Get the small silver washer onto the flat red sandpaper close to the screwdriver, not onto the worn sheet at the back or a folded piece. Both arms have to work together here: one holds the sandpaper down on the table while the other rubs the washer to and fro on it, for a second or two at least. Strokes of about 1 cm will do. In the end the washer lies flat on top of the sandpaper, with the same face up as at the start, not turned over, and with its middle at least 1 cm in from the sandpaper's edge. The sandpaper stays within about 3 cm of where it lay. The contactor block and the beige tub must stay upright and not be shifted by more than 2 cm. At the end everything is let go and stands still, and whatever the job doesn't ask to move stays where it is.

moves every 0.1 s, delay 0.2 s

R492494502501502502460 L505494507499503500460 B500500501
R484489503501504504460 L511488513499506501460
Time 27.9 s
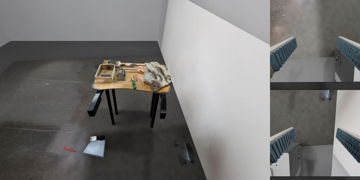C543 R604713269498596529600500505076e617622185 L390725244496595532600503503075e389618164 E500540

R473482505501507507460e501499500 L518480523499511502460
R465476507502509510460e499499500 L523474530497514502475
R464474507503508510466 L524471533497514502490
R463474507503509510480 L524471533498514502500
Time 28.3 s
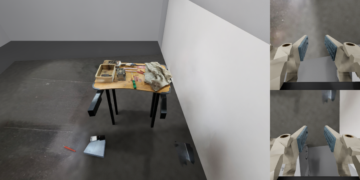C543 R595707271493595531600509496027e616622184 L395718251498596529599505491031e387620169 E500540

R463475507502510510500 L525471532498515501500
R462474508502510510500 L526471532498515501500
R462474508503509510500 L527470531498514502500
R462474507503509510500 L528470530498514502500
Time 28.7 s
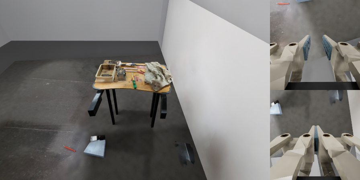C543 R580695274484592536596524483000e607621182 L405706265502597525595507468025e385625185 E500540

R463474507502509510500 L530469528498515502500
R463474507502509510500 L530469527498515502500
R463474507502509510500e484496498 L531469526498514502500
R462474507502509510500e489496499 L531468524497514502500
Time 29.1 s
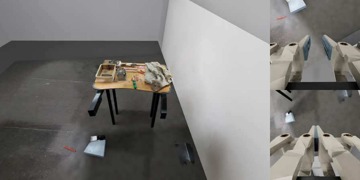C543 R563684277476587542588538471000e596620180 L417693277503598520585508448025e388627205 E500540

R463474507503509510500 L532468523497515501500
R463474507503509510500 L533468522498515501500
R463474507502509510500e486495499 L533468519498514502500
R462474507502510510500e491497501 L534467518498514502500
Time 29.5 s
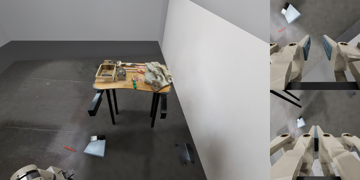C543 R547673280469581549576552461000e588617179 L430680287504599514571507430025e396624225 E500540

R464474507503509510500 L534467517498514502500
R463474506502508510500 L534468516498514502500
R463474506502509510500 L535468516497515502500
R463474507502509510500e490496503 L535468515497515502500
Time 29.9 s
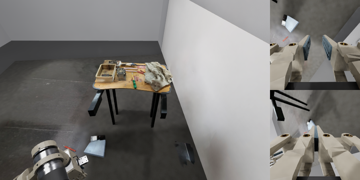C543 R531661283465575557560564453000e581614178 L444666294503600509554506416025e406615243 E500540

R463474507502509510500e494499508 L535467515498514502500
R464474508503509509500 L534467515498514502500
R463474507503509510500 L534467514497515502500
R463473507503509510500e499507522 L535467514497515502500e526449525
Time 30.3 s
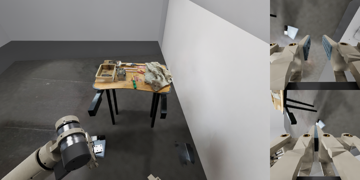C543 R515650285463567564542574447000e574612179 L459653301501600504534503406025e418601257 E500540

R480485504501505505500e502507517 L520481508499508501500e513469514
R496496502 L503494503
hold
hold
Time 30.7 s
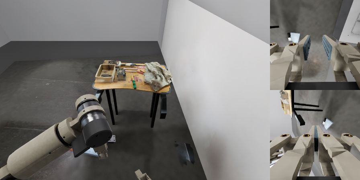C543 R504642287463562569529579445000e572612185 L469642306500600501518501402025e426586265 E500540

hold
B505500500
B510500499
B515499499
B519499499
B520498498
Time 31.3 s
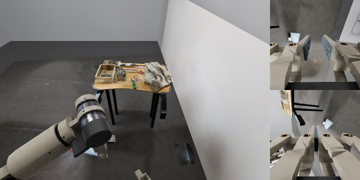C543 R504642287463562569529579445000e572612185 L469642306500600501518501402025e426586265 E500540

B520498498
B520498498
B520498498
B520498498
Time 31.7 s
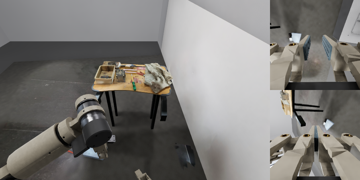C543 R504642287463562569529579445000e572612185 L469642306500600501518501402025e426586265 E500540

B520497498
B520497498
B520497498
B520498498
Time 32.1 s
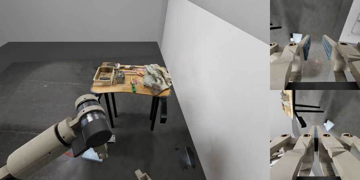C543 R504642287463562569529579445000e572612185 L469642306500600501518501402025e426586265 E500540

B520498498
B520498498
B520497498
B520497498
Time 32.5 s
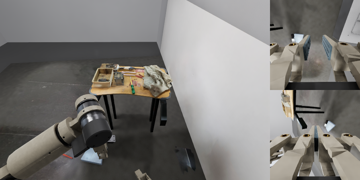C543 R504642287463562569529579445000e572612185 L469642306500600501518501402025e426586265 E500540

B520497497
B520498498
B520498498
B520498498
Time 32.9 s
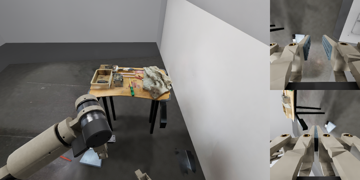C543 R504642287463562569529579445000e572612185 L469642306500600501518501402025e426586265 E500540

B520497498
B520497498
B520497497
B520498497
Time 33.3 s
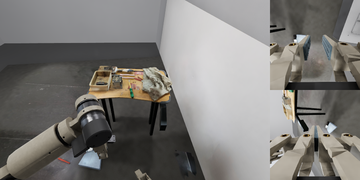C543 R504642287463562569529579445000e572612185 L469642306500600501518501402025e426586265 E500540

B520498498
B520498498
B520497498
B520497498
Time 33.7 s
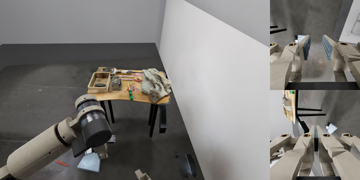C543 R504642287463562569529579445000e572612185 L469642306500600501518501402025e426586265 E500540

B520497498
B520498498
B520498498
B520498498
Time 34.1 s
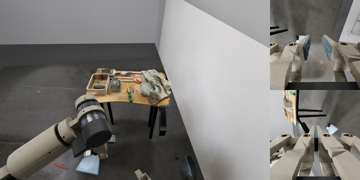C543 R504642287463562569529579445000e572612185 L469642306500600501518501402025e426586265 E500540

B520498498
B520497498
B520497498
B520497498
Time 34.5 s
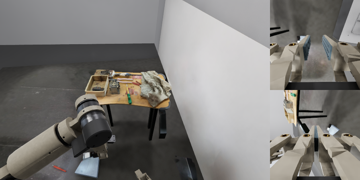C543 R504642287463562569529579445000e572612185 L469642306500600501518501402025e426586265 E500540

B520497497
B520498497
B520498498
B520498498
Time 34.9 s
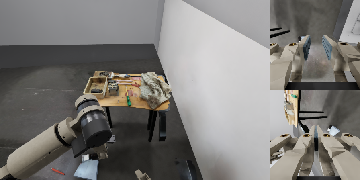C543 R504642287463562569529579445000e572612185 L469642306500600501518501402025e426586265 E500540

B520498498
B520497498
B520497498
B521497498
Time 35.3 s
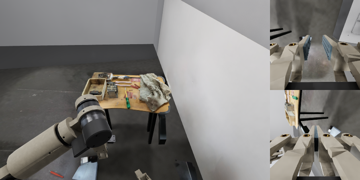C543 R504642287463562569529579445000e572612185 L469642306500600501518501402025e426586265 E500540

B521498498
B521498498
B520498497
B520497498
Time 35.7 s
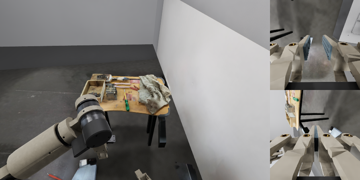C543 R504642287463562569529579445000e572612185 L469642306500600501518501402025e426586265 E500540

B520497498
B520497498
B520498497
B520498498
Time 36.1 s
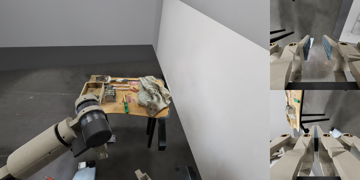C543 R504642287463562569529579445000e572612185 L469642306500600501518501402025e426586265 E500540

B520498498
B520498498
B520497498
B520497498
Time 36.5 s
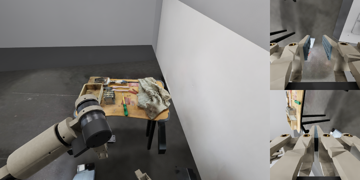C543 R504642287463562569529579445000e572612185 L469642306500600501518501402025e426586265 E500540

B520497498
B520498497
B520498498
B520498498
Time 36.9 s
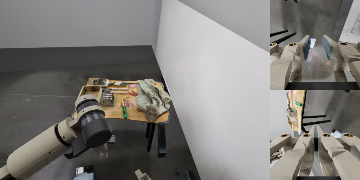C543 R504642287463562569529579445000e572612185 L469642306500600501518501402025e426586265 E500540

B520498498
B520497498
B520497498
B520497498
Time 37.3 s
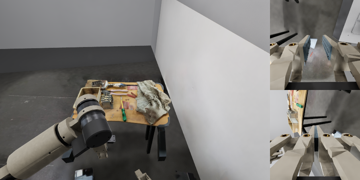C543 R504642287463562569529579445000e572612185 L469642306500600501518501402025e426586265 E500540

B520498497
B520498497
B520498498
B520498498
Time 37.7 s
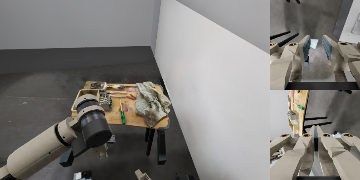C543 R504642287463562569529579445000e572612185 L469642306500600501518501402025e426586265 E500540

B520497498
B520497498
B520497498
B520498498
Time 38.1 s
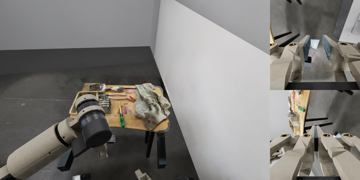C543 R504642287463562569529579445000e572612185 L469642306500600501518501402025e426586265 E500540

B520498498
B520498498
B520498498
B520497498
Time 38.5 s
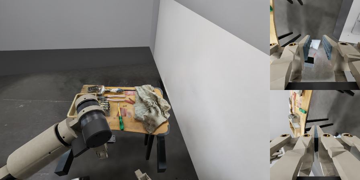C543 R504642287463562569529579445000e572612185 L469642306500600501518501402025e426586265 E500540

B520497497
B520497497
B521498498
B521498498
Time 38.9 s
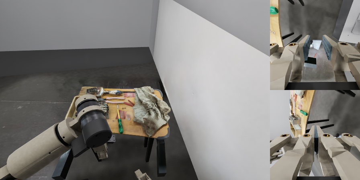C543 R504642287463562569529579445000e572612185 L469642306500600501518501402025e426586265 E500540

B521498498
B520498498
B520497498
B520497498
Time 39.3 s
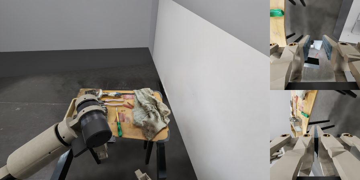C543 R504642287463562569529579445000e572612185 L469642306500600501518501402025e426586265 E500540

B520497498
B520498498
B520498498
B520498498
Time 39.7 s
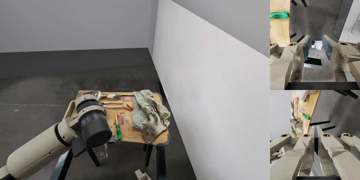C543 R504642287463562569529579445000e572612185 L469642306500600501518501402025e426586265 E500540

B520498498
B520498497
B520497497
B520497498
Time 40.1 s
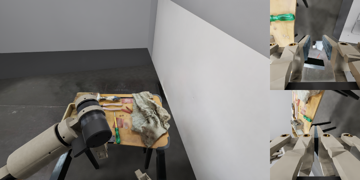C543 R504642287463562569529579445000e572612185 L469642306500600501518501402025e426586265 E500540

B520497498
B520498498
B520498498
B520498498
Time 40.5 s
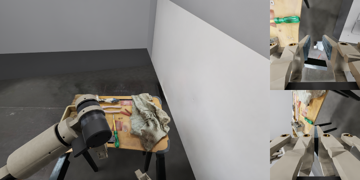C543 R504642287463562569529579445000e572612185 L469642306500600501518501402025e426586265 E500540

B520498498
B520497498
B520497498
B520497498
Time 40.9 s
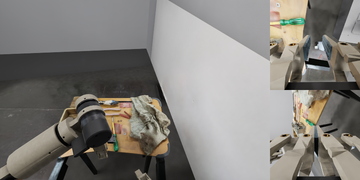C543 R504642287463562569529579445000e572612185 L469642306500600501518501402025e426586265 E500540

B520498498
B520498497
B520498498
B520498498
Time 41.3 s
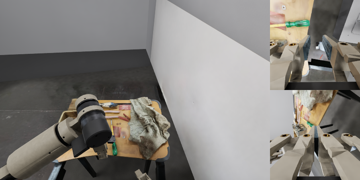C543 R504642287463562569529579445000e572612185 L469642306500600501518501402025e426586265 E500540

B521498498
B521498498
B521497498
B520497498
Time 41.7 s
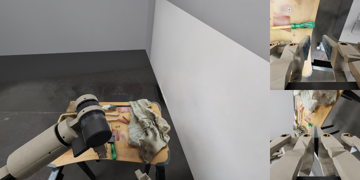C543 R504642287463562569529579445000e572612185 L469642306500600501518501402025e426586265 E500540

B520497498
B520498498
B520498497
B520498497
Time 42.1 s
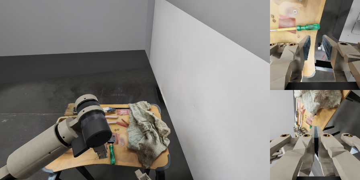C543 R504642287463562569529579445000e572612185 L469642306500600501518501402025e426586265 E500540

B520498498
B520498498
B520498498
B520497498
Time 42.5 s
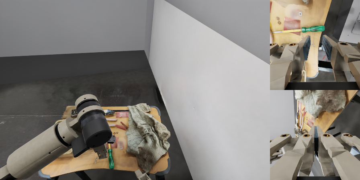C543 R504642287463562569529579445000e572612185 L469642306500600501518501402025e426586265 E500540

B520497498
B520497498
B520498498
B520498498
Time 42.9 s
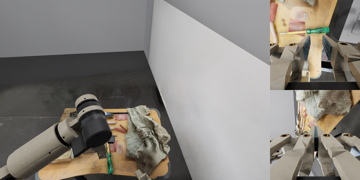C543 R504642287463562569529579445000e572612185 L469642306500600501518501402025e426586265 E500540

B520498498
B520498498
B520498498
B520497498
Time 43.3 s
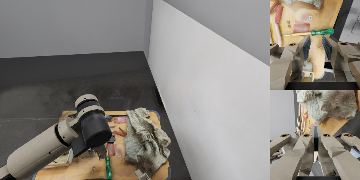C543 R504642287463562569529579445000e572612185 L469642306500600501518501402025e426586265 E500540

B520497498
B516498498
B511498498
B506499499
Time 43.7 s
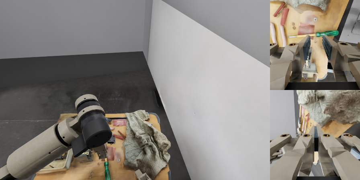C543 R504642287463562569529579445000e572612184 L469642306500600501518501402025e426586265 E500540

hold
hold
hold
L503506500
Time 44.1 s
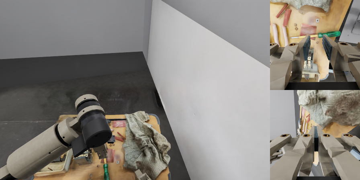C543 R504642287463562569529579445000e572612185 L469642306500600501518501402025e426586265 E500540

L505511500
L505513500
L504512500
L504511499
L505512499
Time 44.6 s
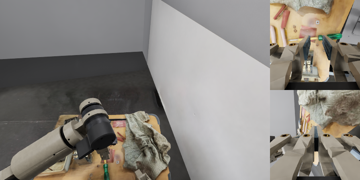C543 R504642287463562569529579445000e572612185 L471647306500600501518501402025e427586264 E500540

L506513500
L505513500
L505513499
L505513499
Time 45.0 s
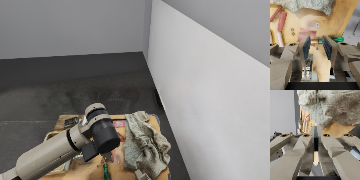C543 R504642287463562569529579445000e572612185 L473652306500600501518501402025e428587263 E500540

L505512500
L504510500
L503509499
L503509499
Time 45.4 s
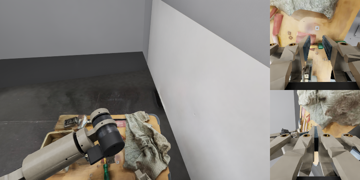C543 R504642287463562569529579445000e572612185 L475657306500600501518501402025e430587262 E500540

L504508500
L503507500
L503507500
L503507500
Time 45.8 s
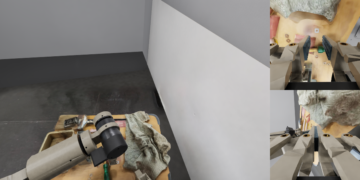C543 R504642287463562569529579445000e572612185 L477661306500600500518500402025e431587262 E500540

L502505500
L502504500
L502504500
L501504500
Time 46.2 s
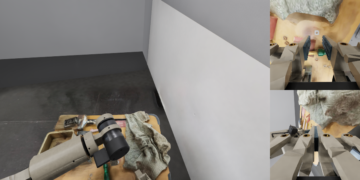C543 R504642287463562569529579445000e572612185 L478664306500600500518500402025e432586262 E500540

L501504500
L501504500
L501503500
L501502500
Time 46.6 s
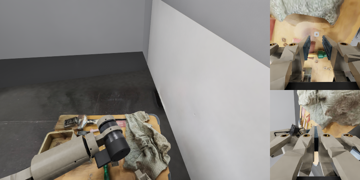C543 R504642287463562569529579445000e572612185 L478665306500600500518500402025e432585262 E500540

L501502500
L501502500
L501502500
L501502500
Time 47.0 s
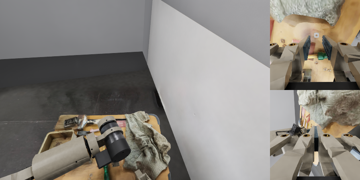C543 R504642287463562569529579445000e572612185 L479666306500600500518500402025e432585262 E500540

L501502500
L501502500
L501502500
L501502500
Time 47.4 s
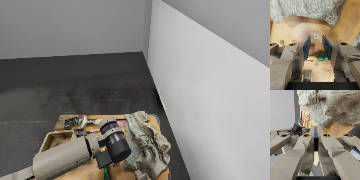C543 R504642287463562569529579445000e572612185 L479667306500600500518500402025e433584263 E500540

L501502500
L500502500
L500502500
hold
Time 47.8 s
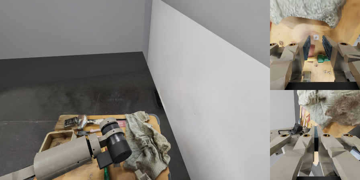C543 R504642287463562569529579445000e572612185 L480668306500600500518501402025e433583263 E500540

hold
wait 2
L500501500500499500492
L500502500500499500492
L500502500500500500495
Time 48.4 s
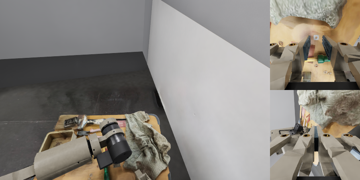C543 R504642287463562569529579445000e572612185 L480668306500600501519501402024e433583263 E500540

L500502500
L500503500
L500503500
L500502500
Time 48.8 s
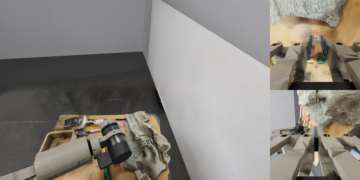C543 R504642287463562569529579445000e572612185 L480669306500600501519501402018e433583263 E500540

L500502500
L500502500
L500503500
L500503500
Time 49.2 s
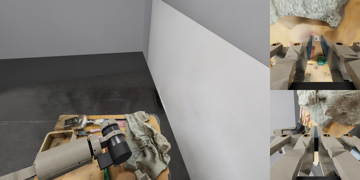C543 R504642287463562569529579445000e572612185 L480670306500600501519501402018e433583263 E500540

L500502500
L500502500
L500502501
hold
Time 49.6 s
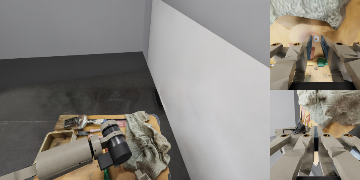C543 R504642287463562569529579445000e572612185 L480671306500600501519501402018e433583263 E500540

L500501500
hold
hold
L500501500
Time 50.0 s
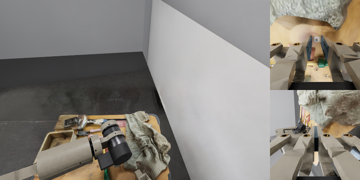C543 R504642287463562569529579445000e572612185 L480672306500600501519501402018e433582264 E500540

hold
L500501500
hold
L500501500
L500502500
hold
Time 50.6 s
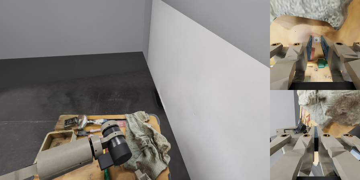C543 R504642287463562569529579445000e572612185 L480672306500600501519501402018e433582264 E500540

hold
hold
L500501500
L500502500
hold
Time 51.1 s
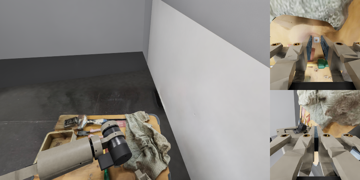C543 R504642287463562569529579445000e572612185 L480672306500600501519501402018e433582264 E500540

L500500500
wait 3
L500501500500500500491
L500501500500500500491
L500500500500500500493
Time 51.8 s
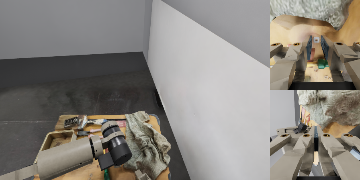C543 R504642287463562569529579445000e572612185 L480672306500600501519501402017e433581264 E500540

hold
L500500499
hold
hold
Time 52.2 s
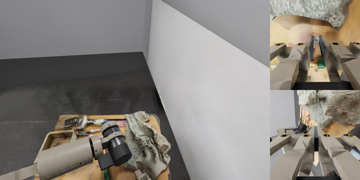C543 R504642287463562569529579445000e572612185 L480672306500600501519501402011e433582264 E500540

hold
L500494500
L500487500
L500485500
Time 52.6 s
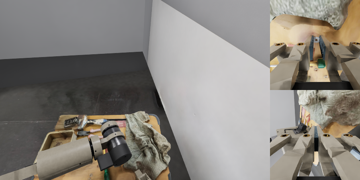C543 R504642287463562569529579445000e572612185 L480672306500600501519501402011e433582264 E500540

L500486500e502507495
L501493500e504507494
L503499498
hold
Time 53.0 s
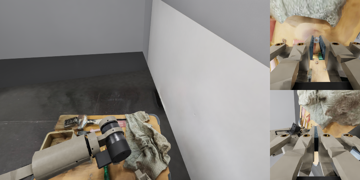C543 R504642287463562569529579445000e572612185 L479666306499600501519501402011e432583264 E500540

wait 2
B506501500
B510502500
B515504500
B517505500
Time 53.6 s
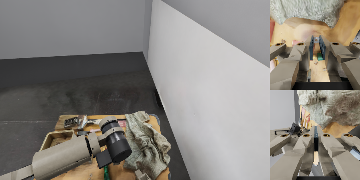C543 R504642287463562569529579445000e572612185 L480666306500600501519501402011e432583264 E500540

B518506500
B518506500
B518506500
B518506500
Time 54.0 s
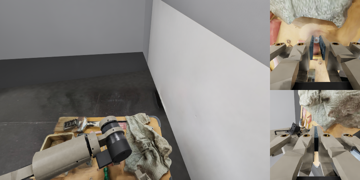C543 R504642287463562569529579445000e572612185 L480666306500600501519501402011e433583263 E500540

B518507500
B518507500
B518507500
B518507500
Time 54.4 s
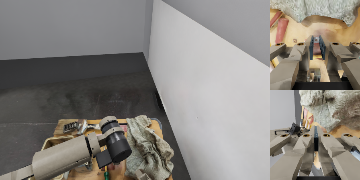C543 R504642287463562569529579445000e572612185 L480666306500600501519501402011e433583263 E500540

B518507500
B514505500
B509504499
B505502500
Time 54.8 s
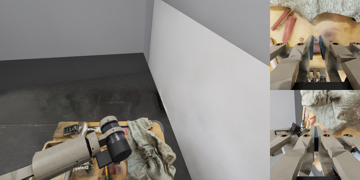C543 R504642287463562569529579445000e572612184 L480666306500600501519501402011e433583263 E500540

hold
hold
hold
R495504500 L497502498
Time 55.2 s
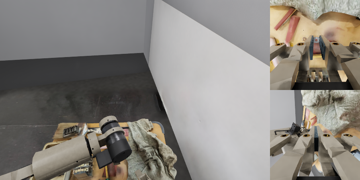C543 R504642287463562569529579445000e572613185 L480666306500600501519501402011e432584263 E500540

R490508501500499500500 L494503497
R489509502e509510517 L493504497
R495505501e513512520 L496502498e501510493
R495504502 L497502499e503509492
R491507502 L499503496
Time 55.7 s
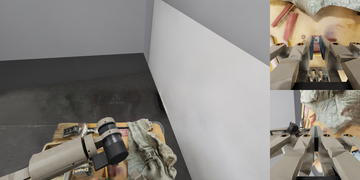C543 R500645288462562569529578445000e574614189 L478666305500600501519501402011e430586263 E500540

R489509502e506506518 L497502498
R489509502e509508523 L496502498
R490508503501499499500 L496502498
R489508502 L497502498500499500500
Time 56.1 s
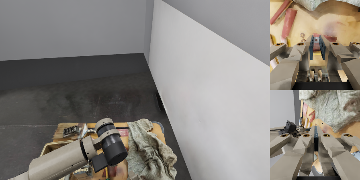C543 R496648288462562569529579445000e575617195 L477667304500600501519501402011e430589261 E500540

R494505501 L498502499
R494505501e508505519 L498502499
R491508501500499500500e508505524 L497502499
R490508503 L497503499
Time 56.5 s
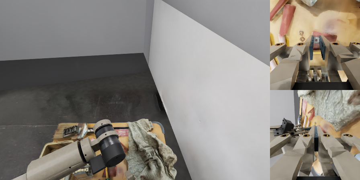C543 R493651289462562569530579446000e575617200 L476667304500600501519501402011e429591261 E500540

R490508502 L497503498
R489508502 L497502498
R489509502e502500519 L496502498e501506495
R494505501e506502520 L498502499e502504496
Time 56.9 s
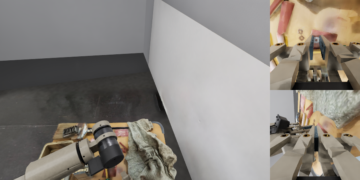C543 R488654289461562568531579446000e576618206 L474668303500600501519501402011e428592260 E500540

R496505503501499499500 L500503498
R492509502 L498503499
R491510502 L498504499
R491509503500499500500e500498515 L498504499
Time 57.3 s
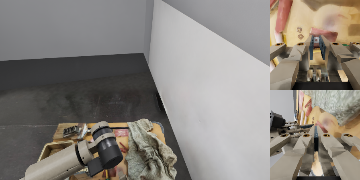C543 R485657290461562568531579447000e576618212 L474669303500600501519501402011e428594259 E500540

R492509503e502499517 L498503499
R494508503 L499503499
R494507502 L499503499
R495506502 L499502500
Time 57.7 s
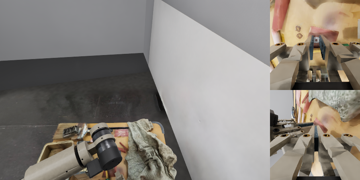C543 R482661291461562568531579447000e575616217 L473670302500600501519501402011e427595259 E500540

R497506501e502499512
R497506501e503499513 L500501500
R497505503501499500500
R497505502
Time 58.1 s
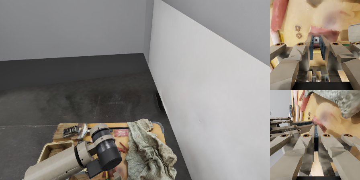C543 R480664292461562568531579447000e573615220 L473671302500600501520501402011e427595258 E500540

R498505501 L500501500
R498504501
R498504501e501499508 L500501499
R498503501e501498509
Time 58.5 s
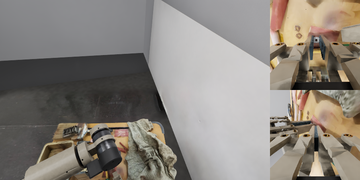C543 R479666292460561568532579447000e573615222 L473671302500600501520501402011e427595258 E500540

R499503501
R499503501 L500501500
R498502501
R498502500
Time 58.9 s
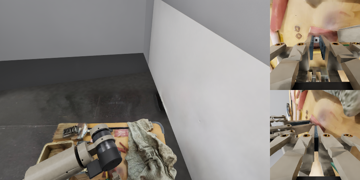C543 R478668293460561568532579447000e573614224 L473671302500600501519501402011e427595258 E500540

R499502500
R499502500 L500501500
R499502501
R499502501500499500500e501499507
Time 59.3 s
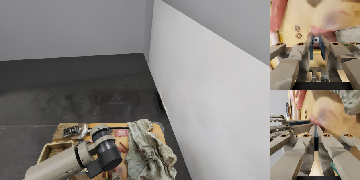C543 R477669293460561568532579447000e572614224 L473671302500600501520501402011e427595258 E500540

R499502500e501499507
R499502501
R499503501
R499502500
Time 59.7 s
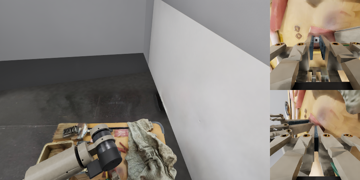C543 R477669293459561568532579448000e572614225 L473671302500600501520501402011e427595258 E500540

R499502500
hold
L500501500499499500510
L500501500499499500510
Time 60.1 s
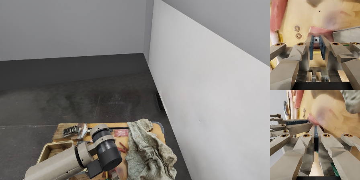C543 R477670293459561568532579448000e572613226 L473671302500600501520501402011e427595258 E500540

L500500500500500500507
hold
hold
hold
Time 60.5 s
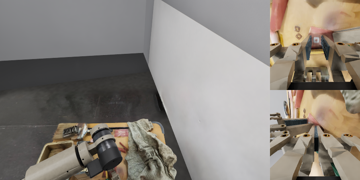C543 R477670293459561568532579448000e572613226 L473671302500600500520500402020e427595259 E500540

hold
hold
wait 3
R499501500 L499500500500500500489
R499502500 L499500499500500500489
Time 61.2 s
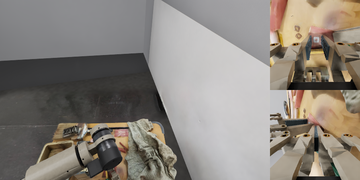C543 R477670293459561568532579448000e572613226 L473671302500600500520500402020e427595259 E500540

R499502500499500500500 L499501499500500500493
hold
R500501500
hold
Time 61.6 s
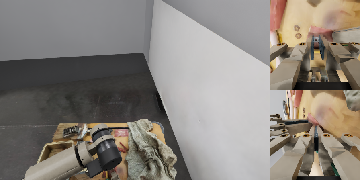C543 R476671293459562567532579447000e571613226 L473671302500600500520500402009e427595258 E500540

R500502500
hold
hold
R500500500
hold
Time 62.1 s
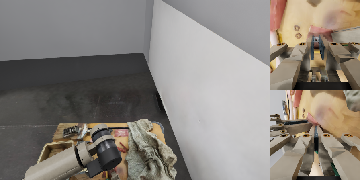C543 R476671294459562567532579447000e571613226 L472672302500600500520500402009e427595258 E500540

hold
hold
hold
R500501500
hold
hold
hold
hold
hold
R500501500
hold
hold
hold
hold
R500501500
R500502500
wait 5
L501501501
hold
hold
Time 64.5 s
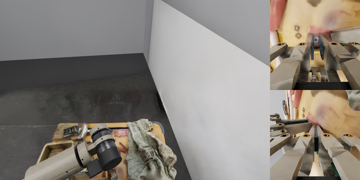C543 R476671294459562567532579447000e571613226 L472672302500600500520500402009e427595258 E500540

L500501499
hold
L500500500
hold
hold
hold
hold
L500501500
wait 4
L500501498
L501501496
L501501495
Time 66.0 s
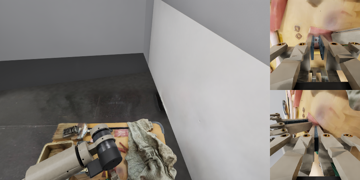C542 R476671294459562567532579447000e571613226 L473672302500600500520500402009e427595258 E500540

L501501494
L500501498
L499501503
L498501505
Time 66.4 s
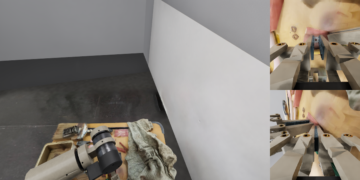C542 R476671294459562567532579447000e571613226 L473672301500600501520500402009e427596258 E500540

L499501504
L499501504
L499501505
L499501505
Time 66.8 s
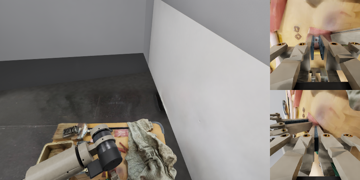C542 R476671294459562567532579447000e571613226 L473672303500600500520500402009e427595259 E500540

L499500504
L499500500
L500501496
L501501495
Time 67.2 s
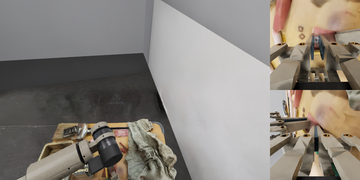C542 R476671294459562567532579447000e571613226 L472672304500600500520500402009e427593259 E500540

L501501495
L500501495
L500501495
L501502495
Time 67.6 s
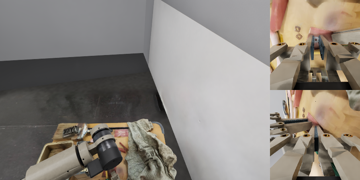C542 R476671294459562567532579447000e571613226 L473672303500600501520501402009e427595258 E500540

L501501495
L500501499
L499501503
L499501504
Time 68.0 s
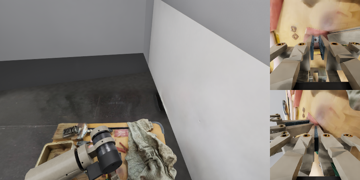C542 R476671294459562567532579447000e571613226 L473672301500600500520500402010e427596258 E500540

L499501504
L499501504
L499501504
L499501505
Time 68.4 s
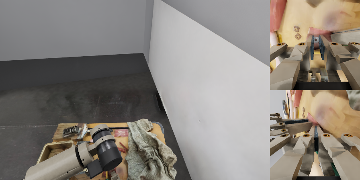C542 R476671294459562567532579447000e571613226 L473672303500600500520500402009e427595259 E500540

L499501505
L499500500
L500500496
L501501495
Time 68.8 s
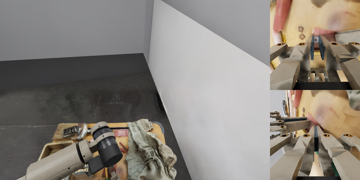C542 R476671294459562567532579447000e571613226 L472672304500600500520500402009e427593259 E500540

L501501495
L501501495
L500501495
L500501495
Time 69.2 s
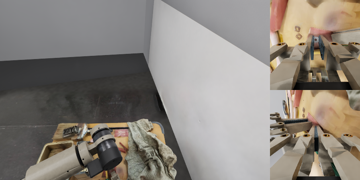C542 R476671294459562567532579447000e571613226 L473672302500600500520500402009e427595258 E500540

L501502495
L500502499
L499501503
L499501504
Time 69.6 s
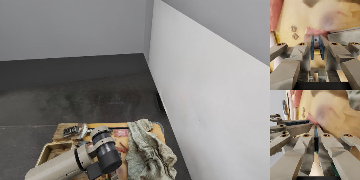C542 R476671294459562567532579447000e571613226 L473672301500600501520501402009e427596258 E500540

L499501504
L499501503
L499501502
L499501502
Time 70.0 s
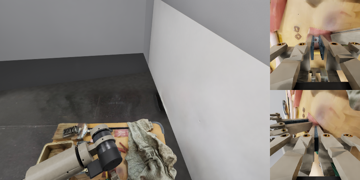C542 R476671294459562567532579447000e571613226 L473672303500600500520500402009e427595258 E500540

L499501503
L500501503
L500501502
L499500502
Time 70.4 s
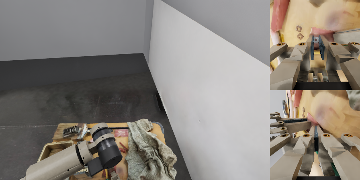C542 R476671294459562567532579447000e571613226 L473672304500600500520500402009e427594259 E500540

hold
L500501500
L500501498
L500501497
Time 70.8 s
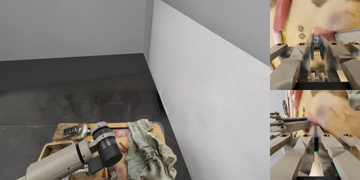C542 R476671294459562567532579447000e571613226 L472672304500600500520500402009e427593259 E500540

L500501497
hold
L500501499
L501501498
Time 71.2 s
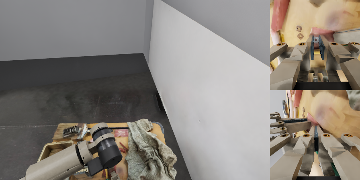C542 R476671294459562567532579447000e571613226 L472672304500600500520500402009e427594259 E500540

L501501497
L500501497
hold
hold
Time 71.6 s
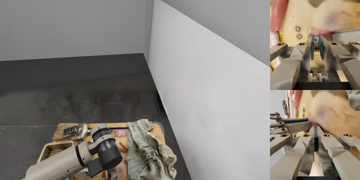C542 R476671294459562567532579447000e571613226 L473672303500600500520500402009e427595259 E500540

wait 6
L500499500
L500498500
R501495498 L500490500500500500517
R502489497 L501483499500500500517
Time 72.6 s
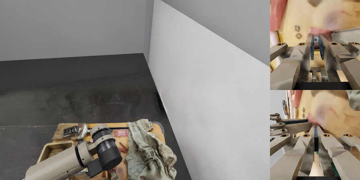C542 R476671294459562567532579447000e571613226 L473672303500600500520500402009e427595259 E500540

R506478493 L501477500500500500512
R511468488 L501473501
R514467486 L501474501
R517468486 L501476501
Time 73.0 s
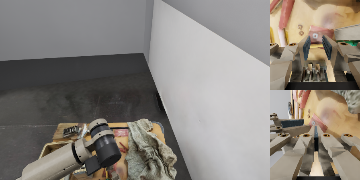C543 R478663292460562568532579447000e574614225 L472663302499600500520500402025e427593260 E500540

R510483492 L501487501
R502498498 L501497500
hold
hold
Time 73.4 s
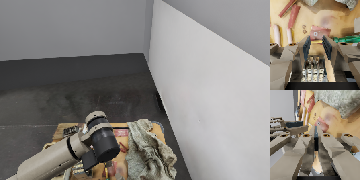C543 R483654288459562567532579447000e578617223 L473656302500600500520500402025e428591261 E500540

hold
hold
hold
hold
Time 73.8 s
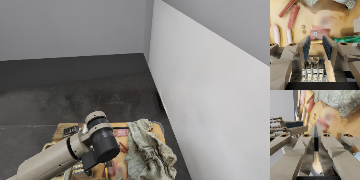C543 R483654287459562567532579447000e578617223 L473656302500600500520500402025e428591261 E500540

hold
hold
hold
hold
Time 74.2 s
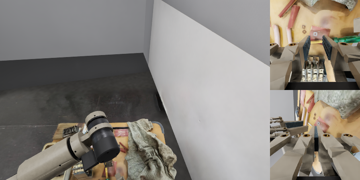C543 R483654287459562567532579447000e578617223 L473656302500600500520500402025e428591261 E500540

hold
hold
hold
hold
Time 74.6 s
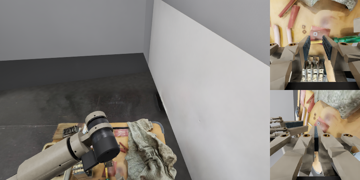C543 R483654287459562567532579447000e578617223 L473656302500600500520500402025e428591261 E500540

done
